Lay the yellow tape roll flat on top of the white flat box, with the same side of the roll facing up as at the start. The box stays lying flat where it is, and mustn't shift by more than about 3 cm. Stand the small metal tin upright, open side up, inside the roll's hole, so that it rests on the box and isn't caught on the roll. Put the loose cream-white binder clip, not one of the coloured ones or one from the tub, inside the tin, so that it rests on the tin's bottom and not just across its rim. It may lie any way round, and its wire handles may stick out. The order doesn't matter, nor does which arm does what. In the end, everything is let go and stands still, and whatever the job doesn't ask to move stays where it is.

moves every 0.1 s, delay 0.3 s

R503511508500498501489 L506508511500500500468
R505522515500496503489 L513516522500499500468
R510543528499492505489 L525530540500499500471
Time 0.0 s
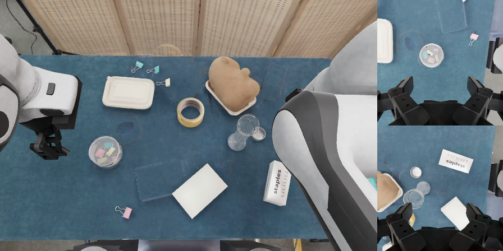C568 R557631297499600501497501400085e557546178 L434631297502600498502498400085e432546180

R513562537498490507500 L536544555498498500486
R514575544496488508500 L544553565497498499500
R513581547494488508500 L547558571495498499500
R511582548494488508500 L547559574495497499500
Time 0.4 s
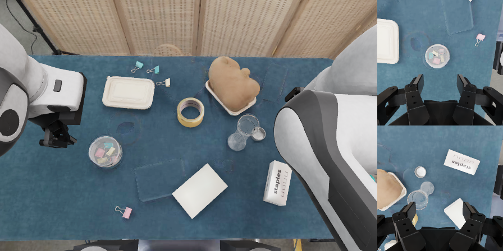C568 R560636303496600505503505400074e558544185 L437635304501600503502503400053e432543188

R510580549494488508500 L546558575495497498500
R509581545495487507500 L546556575496496498500
R508583540495486507500 L545555574497497499500
R505577528495488506500 L544554574497497500500
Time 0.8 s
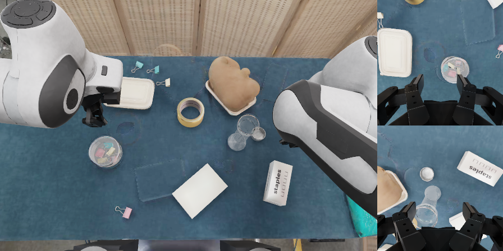C568 R564661315486599501516503401074e560539214 L451651326501600502503502400053e435539217

R503570519496489505500 L542554574498497501500
R501553512497492504500 L541554575499497501500
R499539508498494503500 L541555575
R498522507499496502500 L541556575
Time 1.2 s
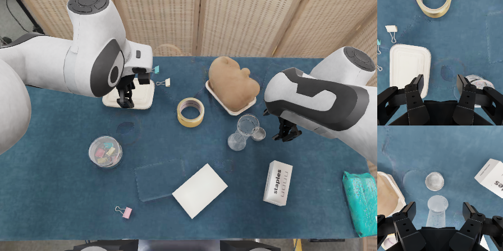C568 R566680322480598496526501404074e560541236 L462664343502600500505500400053e437543242

R497510506 L541556575499498502500
R496504505 L536551569500498502500
R496503504 L531546561499498502500
R495503503 L521535547499498503500
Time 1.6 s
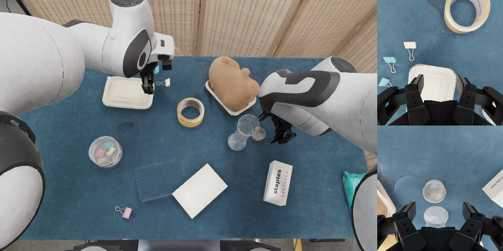C568 R567689323479597492531499405074e560545248 L474678362503600500507500400053e441555264

R496504502 L514525536499498503500
R496504502 L506514523500498503500
R498504501 L501507513500499503500
R500504501 L498503507500499503500
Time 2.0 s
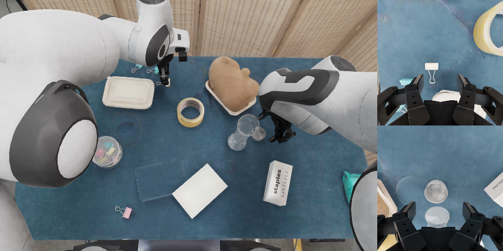C568 R566689324478597493531500405074e559545248 L483690377504600500508500400053e446568278

R501503501 L497502503499499504500
R501502501 L497503502499499504500
L498504501499499503500
L499505502
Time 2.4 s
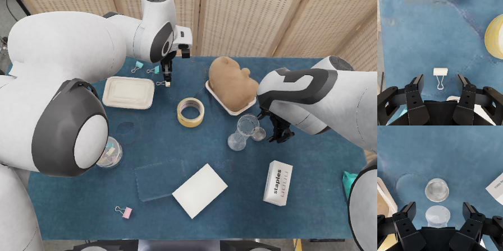C568 R566690324478597492532500405074e559546249 L484690379503600500508500400053e447572280

L500505502
L500504502
L500502501
hold
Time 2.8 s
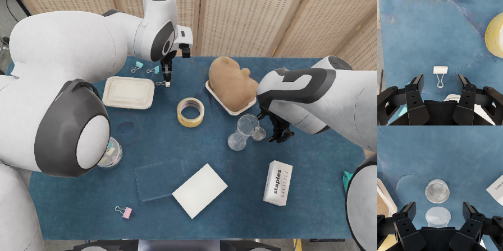C568 R566690324478597493532500405074e559546250 L483691380501600499509499400053e447572281

hold
hold
hold
hold
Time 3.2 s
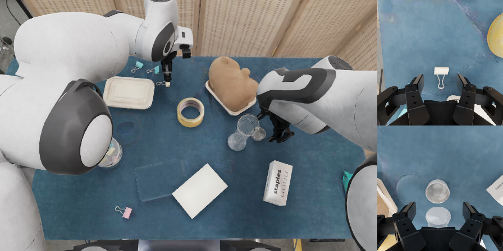C568 R566690324478597493532500405074e559546250 L483691380501600499509499400053e448573281

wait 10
R499509501
R498519502
R498528502
R499536502
R499537501
R499535502
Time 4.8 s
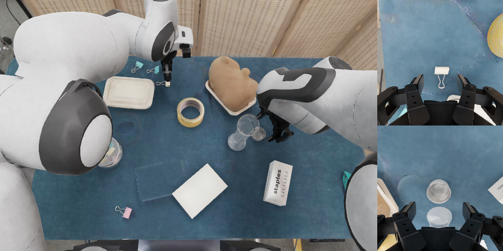C568 R566692325478597494531501405074e559547251 L483691380501600499509499400053e448573281

R500527503
R501520505
R501513506
R501508506
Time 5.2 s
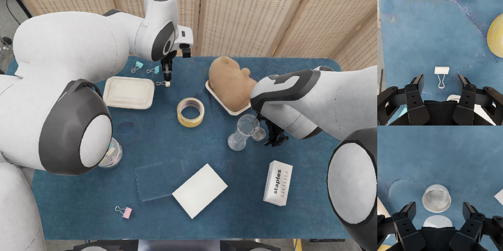C568 R565701323479597493532500405074e558550257 L483691380501600499509499400053e447573281

R501506505
R501505505
R501506503
R501505502
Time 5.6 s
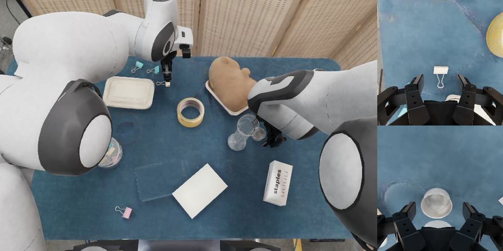C568 R565702324479597493532500405074e558551259 L483691380501600499509499400053e447573281

R500504501
hold
hold
hold
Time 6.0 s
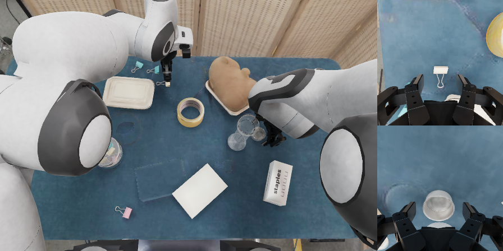C568 R566704325478597493532500405074e559552260 L483691380501600499509499400053e447573281

R500498500
R500498499
R500498499
R500498499
R500498499
R500498499
R500498499
R500498499
R500498499
R500498499
R500498499
R500498499
R500498499
R500498499
R500498499
R500499498
R500500498
R500500497
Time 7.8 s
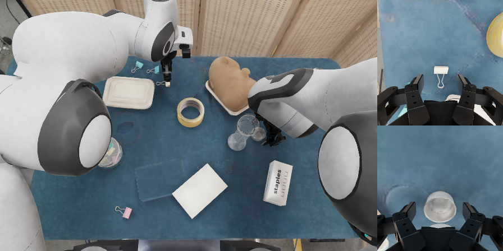C568 R566704325478597493532500405074e559552261 L483691380501600499509499400053e447573281

R500500498
hold
hold
hold
hold
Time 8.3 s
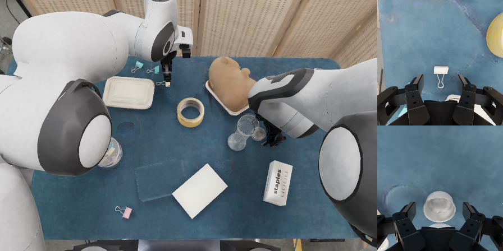C568 R566704325478597493532500405074e559552261 L483691380501600499509499400053e447573281

R499500500500500500460 L500511500500501500500
R499500499500500500460 L500520499
R499500499500500500460 L500529499500502500500
R500500500500500500466 L499535500
R500501500500500500478 L499533501
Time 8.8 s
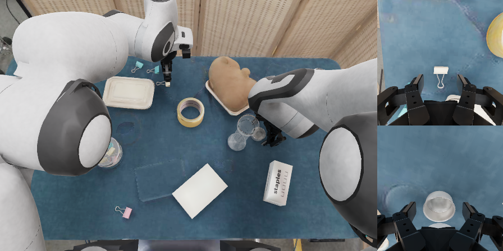C568 R566704325478597493532500405058e559552261 L483692379501600499509499400053e447573281

R500501500500500500478 L499529503
R503486500500500500478 L498521504
R506471501 L498515506501503501500
R511447492 L498508507501503502500
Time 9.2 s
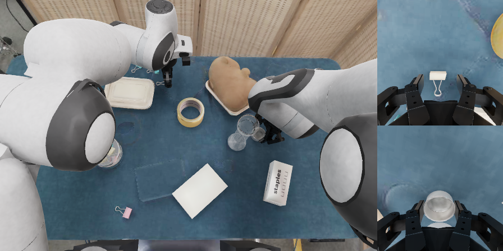C568 R566704325478597493532500405046e559551260 L484701378502600499509499400053e448576283

R515427482 L498505507501503502500
R517423460500499499490 L497503507501502502500
R518426440 L498503507501502502500
R512440421500498499490 L498503507501502502500
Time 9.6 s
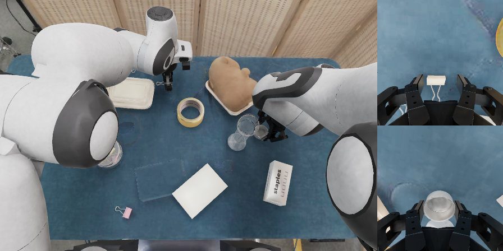C568 R568695325478597493532500405046e560548251 L484704377502600499509499400053e448578284

R507452411 L497503507501502502500
R488467415500488499490 L498503507
R471476424501478498490 L499503507
R448488442501466498490 L500502505
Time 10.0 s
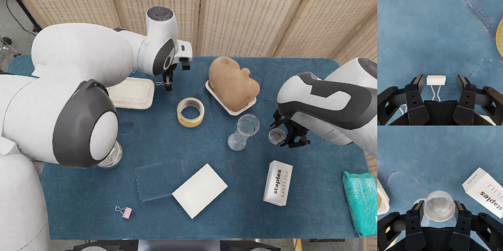C568 R572675308477597492534500406046e562540226 L483704378502600499508499400053e448578284

R433497457502459497490 L501502503
R424504468502455497490
R421508474501453496490
R421510478501454497490
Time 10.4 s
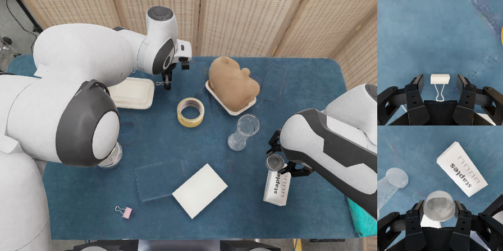C568 R559671287478597487558502418046e563539203 L483705379501600500507500400053e448579285

R420511481501455498490 L499498499
R425521485501456499490 L499498499
R430533487501456499490 L499498498
R450548493500467498490 L499498498
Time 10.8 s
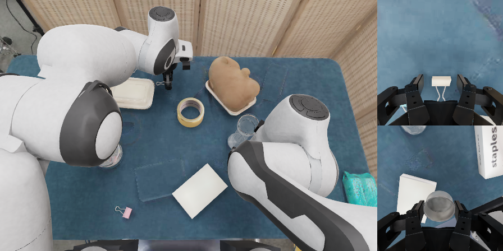C568 R533673278488597479589501454046e563539201 L483705380501600500507500400053e449580285

R467557499498478498490 L499499498
R483556505497487498490 L499498498
R492551510497492498490 L500498499
R495540511497495498490 L500498499
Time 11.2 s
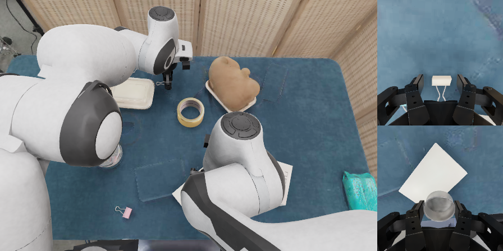C568 R516681271496598480599502489046e559538210 L483705380500600500507500400053e449580285

R494530511498497499490 L500498499
R492521510
R492515509
R492510508
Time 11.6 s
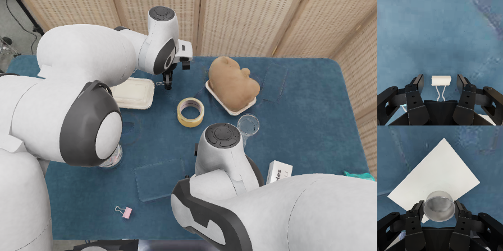C568 R516693272499597478600500495046e550539225 L483705379500600500507500400053e449580285

R492507507
R492506507
R492505507
R492505507
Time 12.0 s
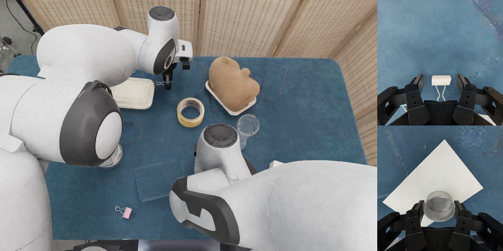C568 R516696272499597477600500496046e548540229 L483705380500600500507500400053e449580285

R492505507
R493506506
R496506504
R499505503
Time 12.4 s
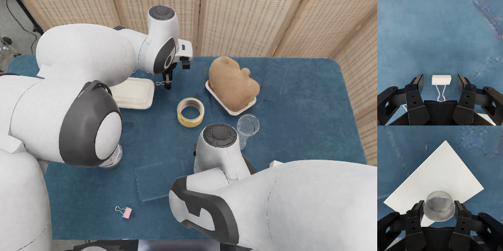C568 R515696273499597478600500496046e547540230 L483705380500600500507500400053e449579285

R501502501
hold
R502498501
R502497501
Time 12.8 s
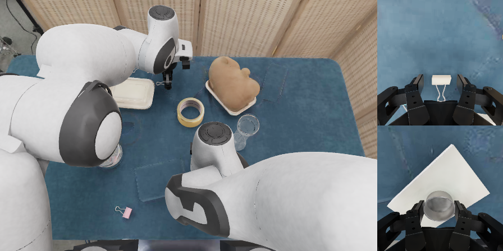C568 R514698274499597477600500497046e545541232 L483705380500600500507500400053e449579285

R502497500
R501497500
R500497499
R500497499
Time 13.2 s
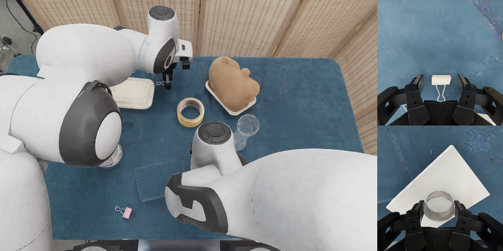C568 R514698274499597477600500497046e545541233 L483705379500600500507500400053e449579285

R500497499
R500497499
R500497499
R500497499
R501498499
R501498498
R502499497
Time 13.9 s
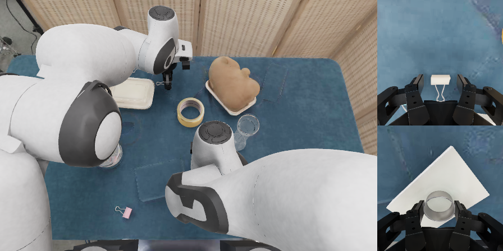C568 R514697274499597477600500497046e545541233 L483705379500600499507499400053e449579285

R502500497
R502500497
hold
hold
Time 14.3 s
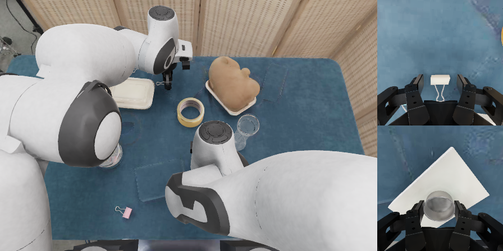C568 R514697274499597477600500497046e546541232 L483705379500600499507499400053e449579285

hold
hold
R500500500500499500522 L500500500500500500460
R500500500500499500522 L500500500500500500460
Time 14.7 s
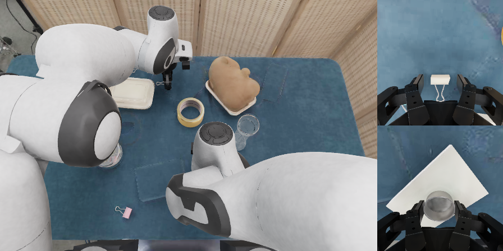C568 R514697274499597477600500497046e546541232 L483705379500600499507499400053e449579285

R500500500500499500522 L500500500500500500460
R500500500500499500515 L500501500500500500471
R500487500 L500501500500500500478
R500473501 L500501500500500500478
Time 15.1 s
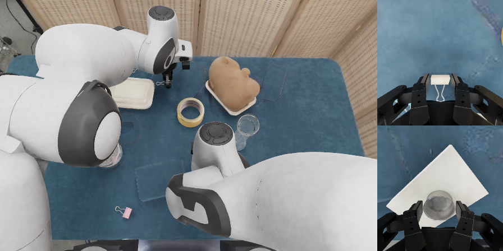C568 R514697274499597477600500497066e546540231 L483704379500600500507500400029e449579285

R514457507502500500500 L500486501500500500478
R530444514506500500500 L500472501
R552449522508501499500 L503451489
R568458524509502499500 L506435475
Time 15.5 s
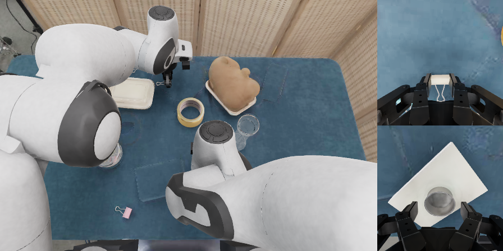C568 R515691274499597476600501498068e551539224 L483704379500600500507500400029e448577284

R577471524508502499500 L512442449
R579481524507500500500 L516455428
R578486525507499500500 L518474411
R577487526506499499500 L519489405
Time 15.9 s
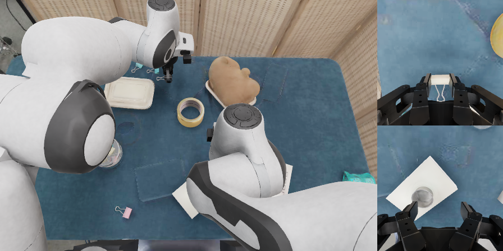C568 R530679281499599483600500497068e559538211 L485691377501600501506501400029e448570278

R576487527506499499500 L520496405
R576486528506499499500 L520498407
R576484531507499499500 L520496410500498499490
R577484533507499498500 L520494413
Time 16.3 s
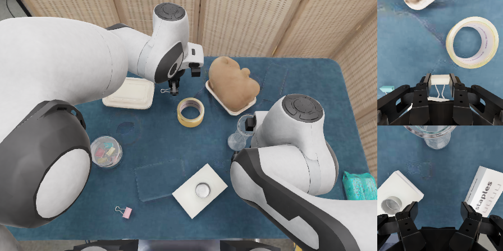C568 R556674288498599490600501496068e564539202 L493685349500600499506500400029e448555263

R570486531506499498500 L520492415
R562490528505499497500 L520491416
R548495523503499497500 L521491417
R537500519502498497500 L522491417
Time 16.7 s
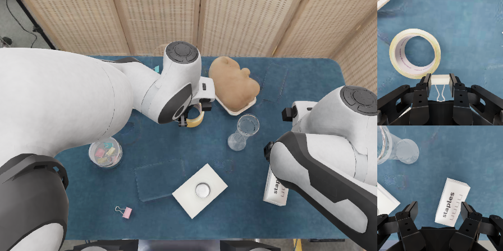C568 R575669295497600496600503496068e565539201 L498686325500600499506499400029e448548251

R525505515500498496500 L522491418
R518508512499498496500 L523491418501498499490
R514509510498499496500 L520491428
R513509509498499496500 L518491438
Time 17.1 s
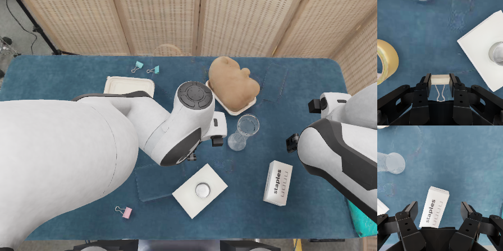C568 R585665298496600501600504496068e565539201 L505685300500600499507499400029e448543238

R513508509499499496500 L514492457
R512508509499499497500 L511492471
R510508507499499497500 L509493486
R508507504 L508494494
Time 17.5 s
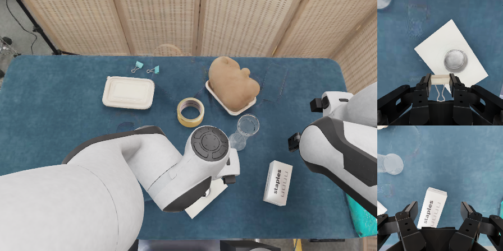C568 R586666299498600501600502497068e566539203 L510684277499600500507500400029e447540227

R504506502 L507495499
R500503501 L508495500
L508495500
R497498499 L508495500
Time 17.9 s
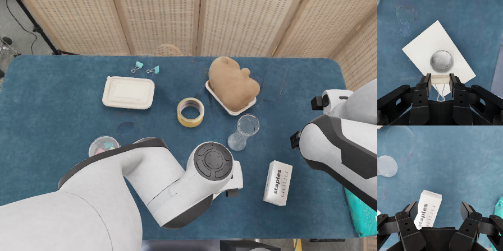C568 R589668301500600500600500497068e566539206 L510684275499600500507500400029e446540224

R497497499 L507495500
R498497499 L506496500
R498497499 L505497501
R498497499 L503498501
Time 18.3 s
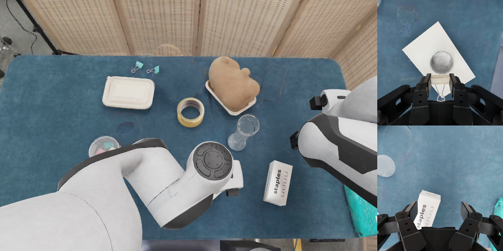C568 R589668301501600499600499498068e566539208 L511684275500600500509500400029e446539224

R498497499 L501500502
R498497498 L500500502
R498497498
R498498498
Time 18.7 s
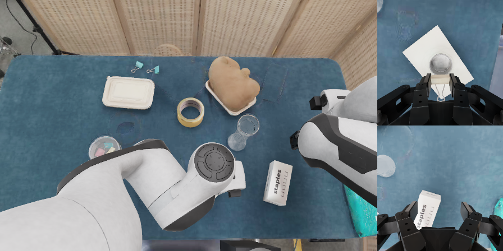C568 R588668301501600499600499498068e566539208 L512683275501600500509500400029e446539223

R498499497
R498500497 L500502499
R499501496
R499501497
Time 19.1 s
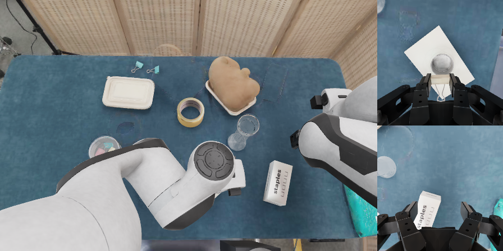C568 R588667302500600500600500498068e566539207 L512682275501600500509500400029e446539223

R499501498
hold
hold
hold
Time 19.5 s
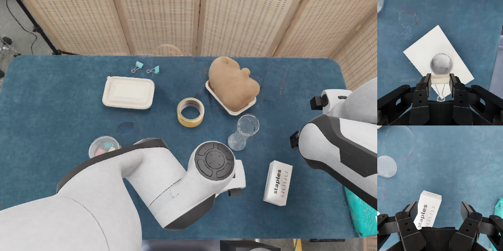C568 R588668301500600500600500498068e566539206 L512682275501600500509500400028e446539223

hold
L504508500
L508515499
L511521499
L513525499
L511524500
L508521500
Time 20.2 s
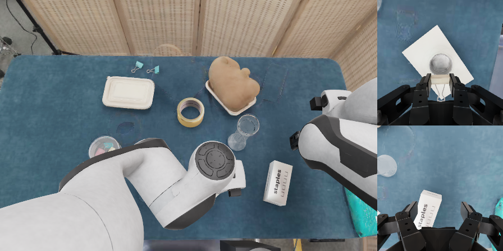C568 R588668301500600500600500498068e566539206 L512684274501600499508499400028e447540226

L506516501
L504511503
L503507503
L502504503503498499490
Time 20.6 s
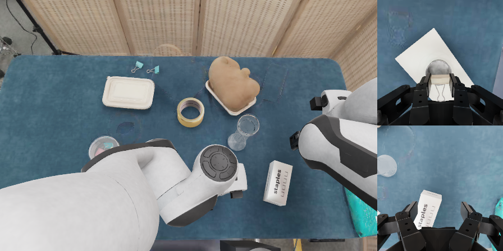C568 R588668301500600500600500498068e566539206 L514691273500600498507498400028e451542231

L502502503503499499490
L502502502
L501502502
L501502502
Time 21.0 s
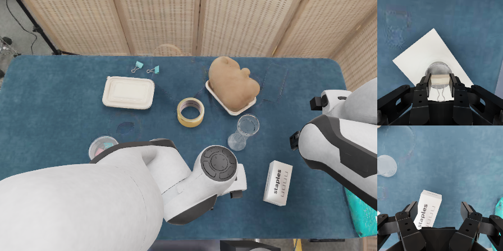C568 R588668301500600500600500498068e566539206 L515692274501600498508498400028e452542234

L501502501
hold
hold
hold
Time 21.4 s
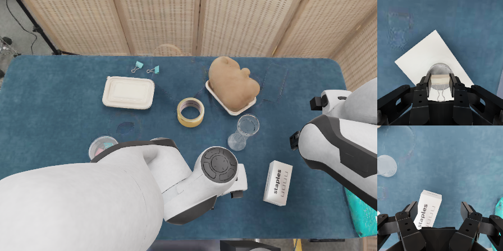C568 R588668301500600500600500498068e566539206 L515692274501600500508500400028e452543234

L498500500
L498499500
L498499500
L498499500
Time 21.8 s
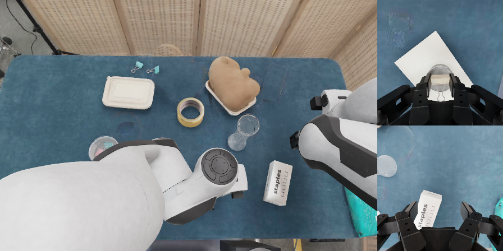C568 R588667301500600500600500498068e566539206 L515693274501600500509500400028e453543235

L498499500
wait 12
L500498499500500500517
L500499499500500500517
L500499499500500501517
L500500499500500501509
L500487499
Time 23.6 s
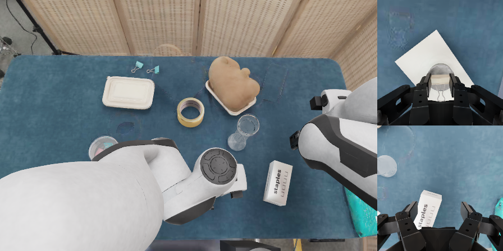C568 R588667301500600500600500498068e566539206 L515692275501600500509500400036e452543234

L500473499
L498460517
L496451536
L494461558
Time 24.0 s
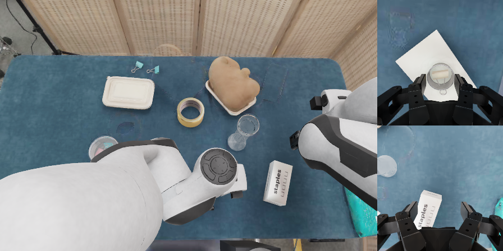C568 R588667301500600500600500498068e566539206 L515691274500600500509500400045e451542232

L493476573
L494494580497499499500
L495508583495500499500
L498517584495500500500
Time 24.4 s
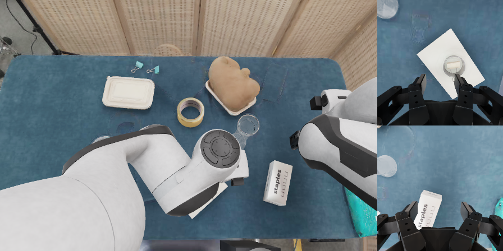C568 R588667301500600500600500498068e566539206 L511677290500600504509504400045e447540228

L500522586495501500500
L501523587495501501500
L501522588496501501500
L501521589496501501500
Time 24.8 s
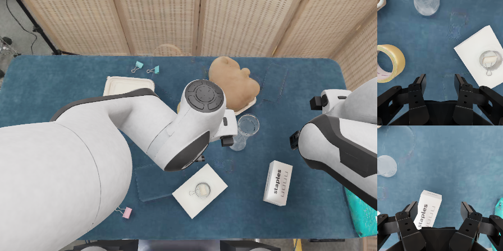C568 R588667301500600500600500498068e566539206 L507675310501600504510503401045e447542237

L500520590497502501500
L500519581497502501500
L500519572497502501500
L502518555497501501500
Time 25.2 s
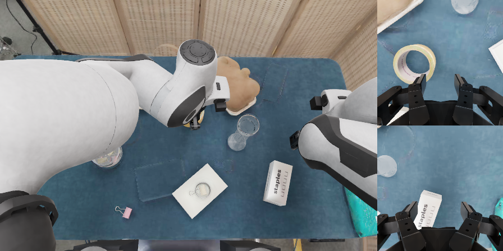C568 R588667301500600500600500498068e566539206 L505678334501600502510502401045e449549252

L503517542
L504515526
L504513516
L503512510
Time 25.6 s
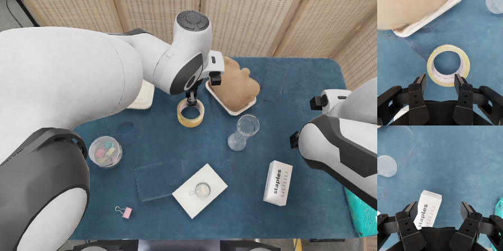C568 R588667301500600500600500498068e566539206 L504679351501600501510501401045e451555262

L502511507
L502511507
L502511506
L502510507
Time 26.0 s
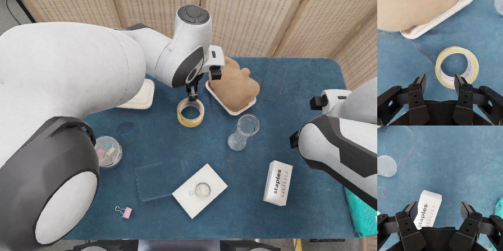C568 R588667301500600500600500498068e566539206 L504680354502600501511501401045e451558265

L502509506
L502506504
L501502501
hold
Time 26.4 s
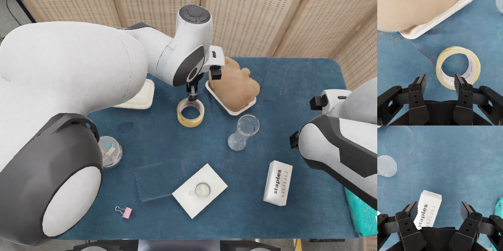C568 R588667301500600500600500498068e566539206 L504682355501600499509499400045e452559267

L500496498
L499496498
L498496498
L498497498
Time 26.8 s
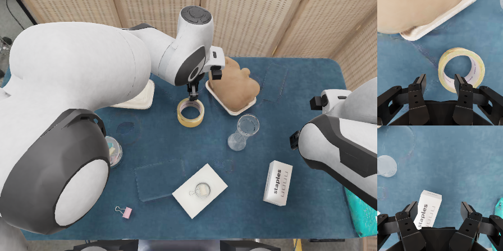C568 R588667301500600500600500498068e566539206 L505684356500600499509499400045e453561268

L498497498
L498497497
L499497497
L499498497
L499499497
L499500497
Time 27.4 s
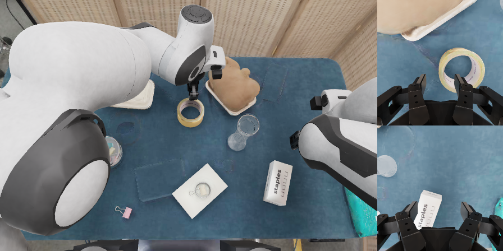C568 R588667301500600500600500498068e566539206 L505683356500600499509499400045e453560268

L499501497
L499501497
L499501498
hold
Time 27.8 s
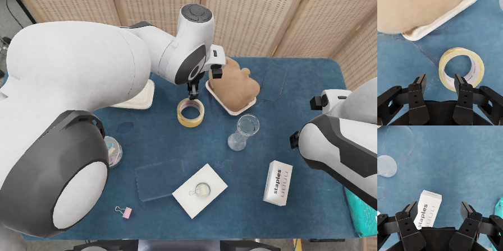C568 R588667301500600500600500498068e566539206 L505683356500600499509499400045e453560268

hold
hold
hold
hold
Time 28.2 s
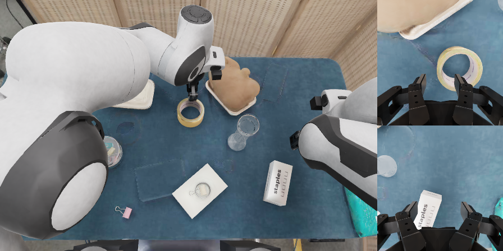C568 R588667301500600500600500498068e566539206 L504683355500600499509499400045e453560267

hold
L500512501501500499494
L500523501500500499494
L500533500500500500495
L501540502
L502540504
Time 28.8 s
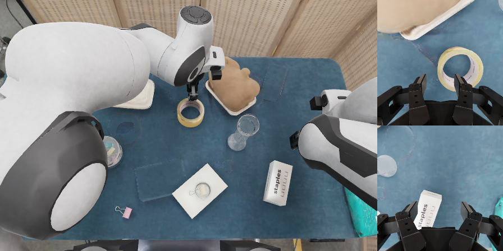C568 R588668301500600500600500498068e566539206 L504684355501600500509500400039e453560268

L503537505
L504529506
L504522506
L504514507
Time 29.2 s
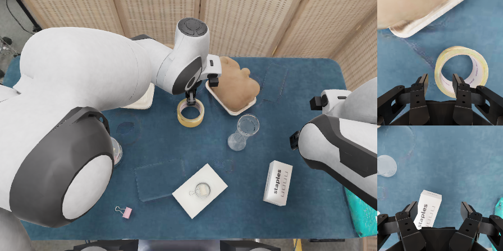C568 R588668301500600500600500498068e566539206 L503693354501600500509499400039e453563270

L504509508
L504506508
L504506508
L504506508
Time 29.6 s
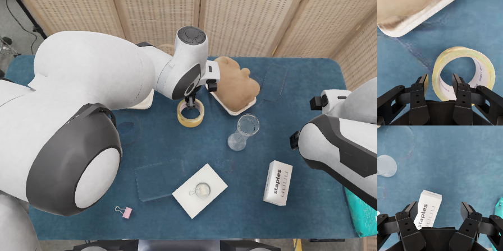C568 R588668301500600500600500498068e566539206 L503697353501600499509499400039e454565272

L504506508
L505506508
L504506506
L503505504
L501503502
hold
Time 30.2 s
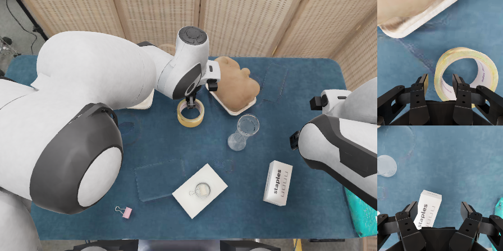C568 R588668301500600500600500498068e566539206 L504698355501600500508500400039e455566273

L499498500
L499497499
L499497498
L499497497
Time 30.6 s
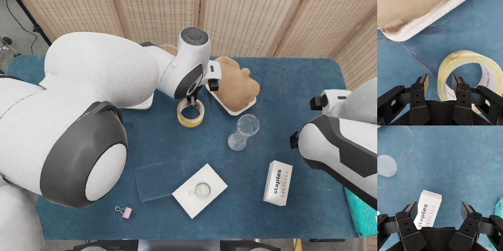C568 R588668301500600500600500498068e566539206 L505699356501600500509500400039e455567274

L499497497
L499497498
L499497498
L499497498
L499497498
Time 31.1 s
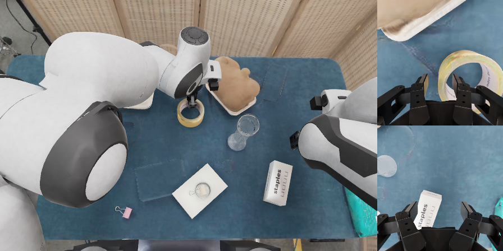C568 R588668301500600500600500498068e566539206 L505699356500600500509500400039e455567274

L499497498
L500498498
L500499498
L500500498
L499501498
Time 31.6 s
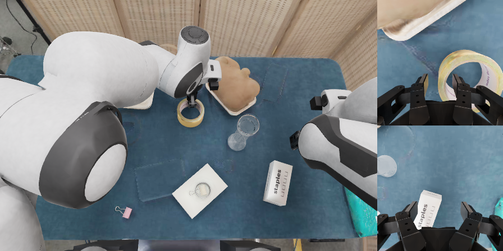C568 R588668301500600500600500498068e566539206 L505698356500600500509500400039e455567274

L499501498
L499501498500500499460
L499501498500500499460
L500501499500500499463
L500500500500500499478
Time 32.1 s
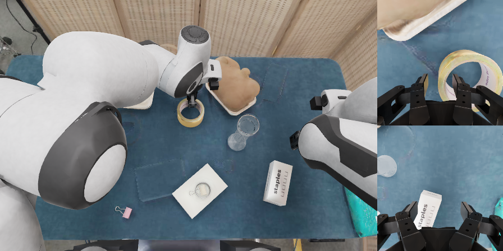C568 R588668301500600500600500498068e566539206 L504698356500600500509500400029e455567274

L500499500500500499487
L500499500500500499487
L500485500500500499487
L501470500
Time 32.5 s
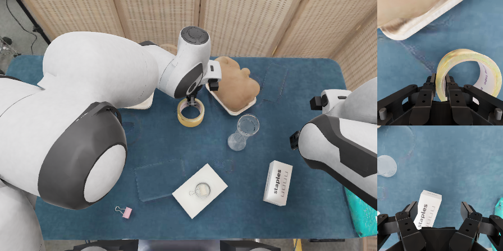C568 R588668301500600500600500498068e566539206 L504698355500600500509500400013e455566273

L504455481
L506444460
L509452434
L510463415
L510476405
L510484403
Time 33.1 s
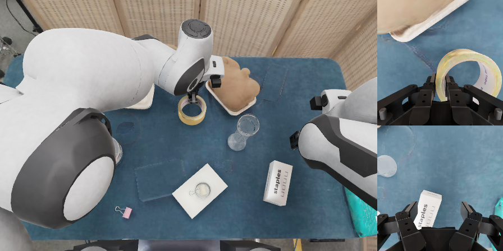C568 R588668301500600500600500498068e566539206 L506686350501600501508501400013e453559265

L511487405
L511487408
L512486411
L512486413
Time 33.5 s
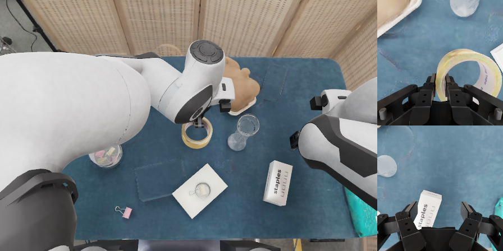C568 R588668301500600500600500498068e566539206 L510681322499600499507499400013e451548249

L512491424
L511496435
L508505460
L506511480
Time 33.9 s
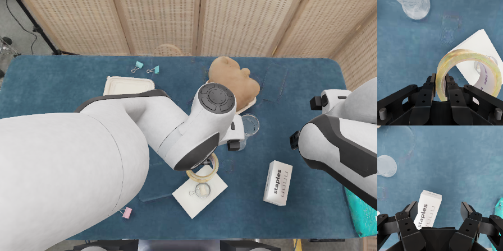C568 R588668301500600500600500498068e566539206 L513679295499600499507499400013e449542235

L506510495500498498490
L507506502499498498490
L509503504
L510502505
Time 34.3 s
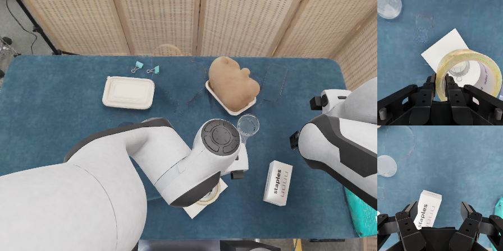C568 R588668301500600500600500498068e566539206 L513681284499600501507501400013e447540228

L510502505
L510502505
L510502504
L509502503
L508502502
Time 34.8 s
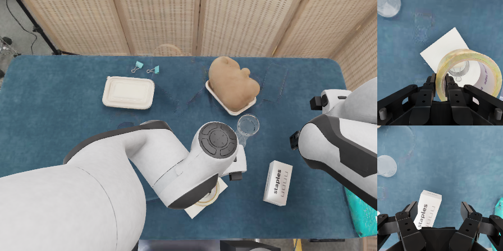C568 R588668301500600500600500498068e566539206 L513681284500600501508501400013e448540229

L506501501
L504500499
L501499498
L500498498
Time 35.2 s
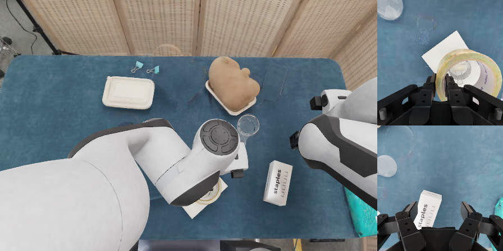C568 R588668301500600500600500498068e566539206 L514682286501600500509500400013e448541230

L498498498
L498498499
L498498499
L497498500
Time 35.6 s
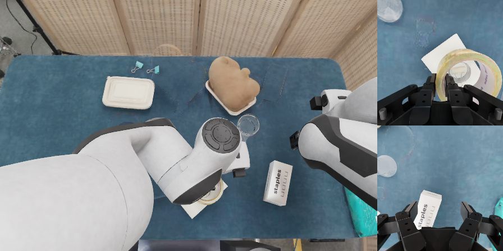C568 R588668301500600500600500498068e566539206 L515682285501600499509499400013e449541231

L497498500
L497498500
L498498499
L498498499
L498498499
L498498499
L499498500
L499498499
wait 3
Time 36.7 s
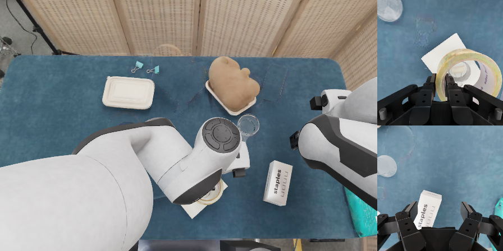C568 R588668301500600500600500498068e566539206 L515682285501600500509499400013e449541231

L498501499
L499501499
hold
hold
hold
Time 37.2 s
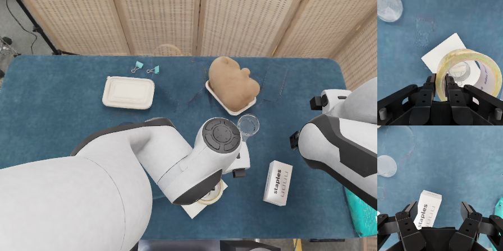C568 R588668301500600500600500498068e566539206 L515682285500600500509499400013e448541230

hold
L499504500
L499507500
L498511500
L498515501
L499517502
L501520503
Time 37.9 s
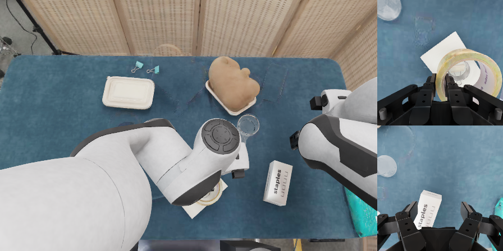C568 R588668301500600500600500498068e566539206 L514682285500600499509499400013e448541230

L501522504
L500524505
L499524505
L498523506
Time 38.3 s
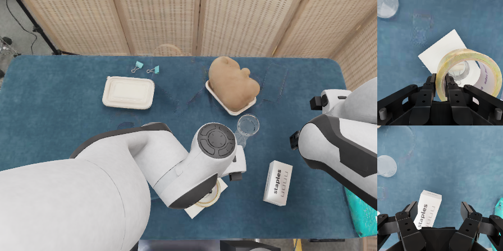C568 R588668301500600500600500498068e566539206 L513684284501600500509500400013e449541231

L499520505
L501517505
L502514505
L503512505
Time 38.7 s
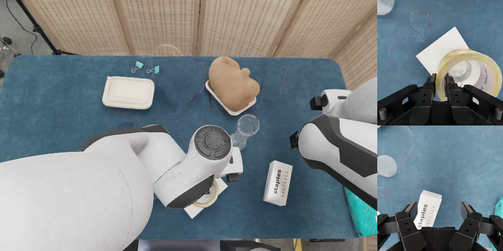C568 R588668301500600500600500498068e566539206 L512688284501600499508499400013e450542234

L503510505
L503510506
L503510505
L503508504
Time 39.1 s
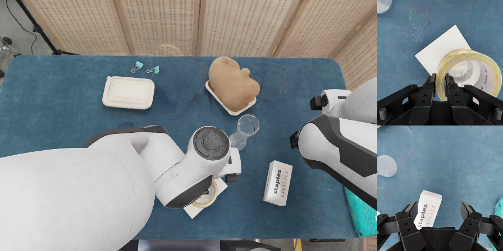C568 R588668301500600500600500498068e566539206 L512689284501600499508499400013e451542235

L504504504
L504501504
L503498503
L501498502
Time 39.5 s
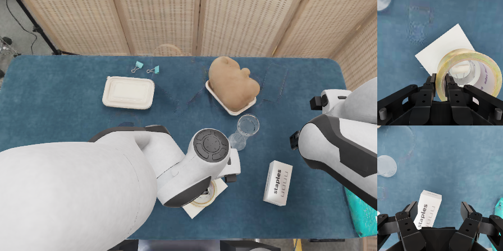C568 R588668301500600500600500498068e566539206 L512692284501600499509499400013e452543237

hold
L498499499
L498499499
L498499498
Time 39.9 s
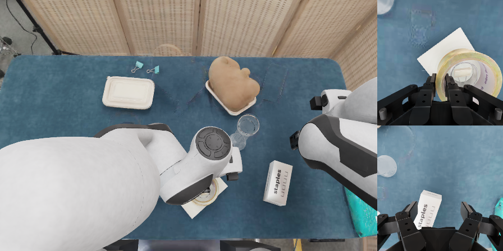C568 R588668301500600500600500498068e566539206 L513692285501600500509500400013e452544238

L498499498
L499499499
hold
hold
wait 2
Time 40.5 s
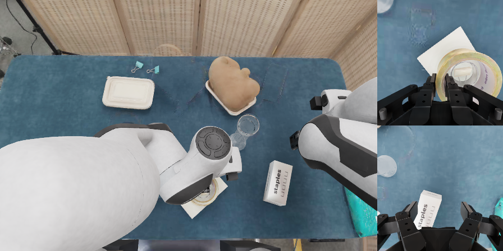C568 R588668301500600500600500498068e566539206 L513692285501600499509499400013e452544238

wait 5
L499498500500500500521
L499498500500500500521
L499498500500500500521
L499499500500500500511
L499487499
L499476499
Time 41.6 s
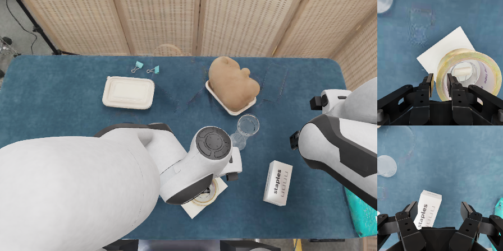C568 R588668301500600500600500498068e566539206 L513692285501600499509499400033e452544238

L497455497
L496439494
L491437489
L487442485
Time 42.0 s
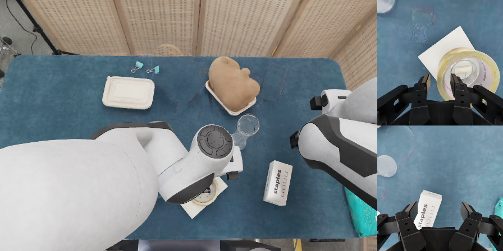C568 R588668301500600500600500498068e566539206 L513688285499600499509499400033e450542233

L487458483
L487474482
L491490484
L496500487498501497500
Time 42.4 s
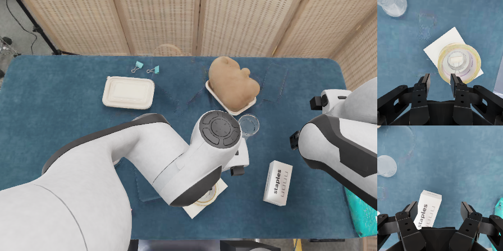C568 R588668301500600500600500498068e566539206 L510669285498600501509501400033e443539219

L499505489498501497500
L501506490498501497500
L503505491498501497500
L503505492498501497500
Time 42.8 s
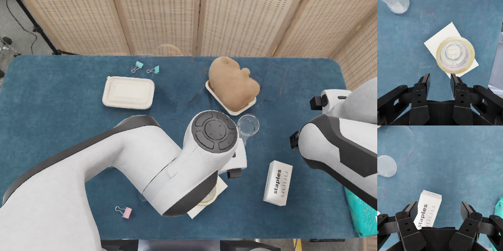C568 R588668301500600500600500498068e566539206 L508665283498600502509502400033e439538212

L503504494499501497500
L502503497
hold
hold
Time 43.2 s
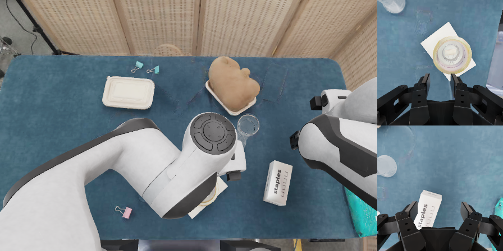C568 R588668301500600500600500498068e566539206 L508666281499600500509500400033e438538212

hold
hold
hold
hold
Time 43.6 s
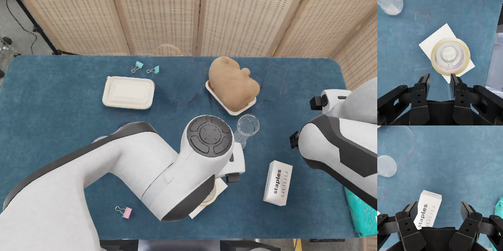C568 R588668301500600500600500498068e566539206 L508667280501600500508500400033e438538212

hold
hold
hold
hold
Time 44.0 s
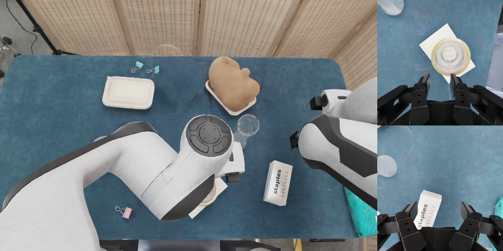C568 R588668301500600500600500498068e566539206 L508667281501600500508500400033e438538212

hold
hold
hold
hold
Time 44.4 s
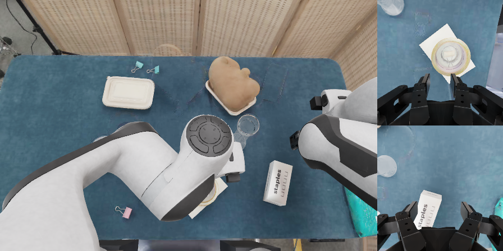C568 R588668301500600500600500498068e566539206 L508667281501600500508500400033e438538211

hold
hold
hold
hold
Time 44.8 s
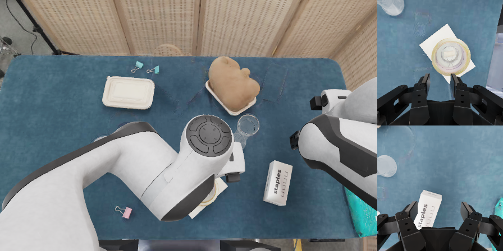C568 R588668301500600500600500498068e566539206 L508667281501600500508500400033e438538211

done
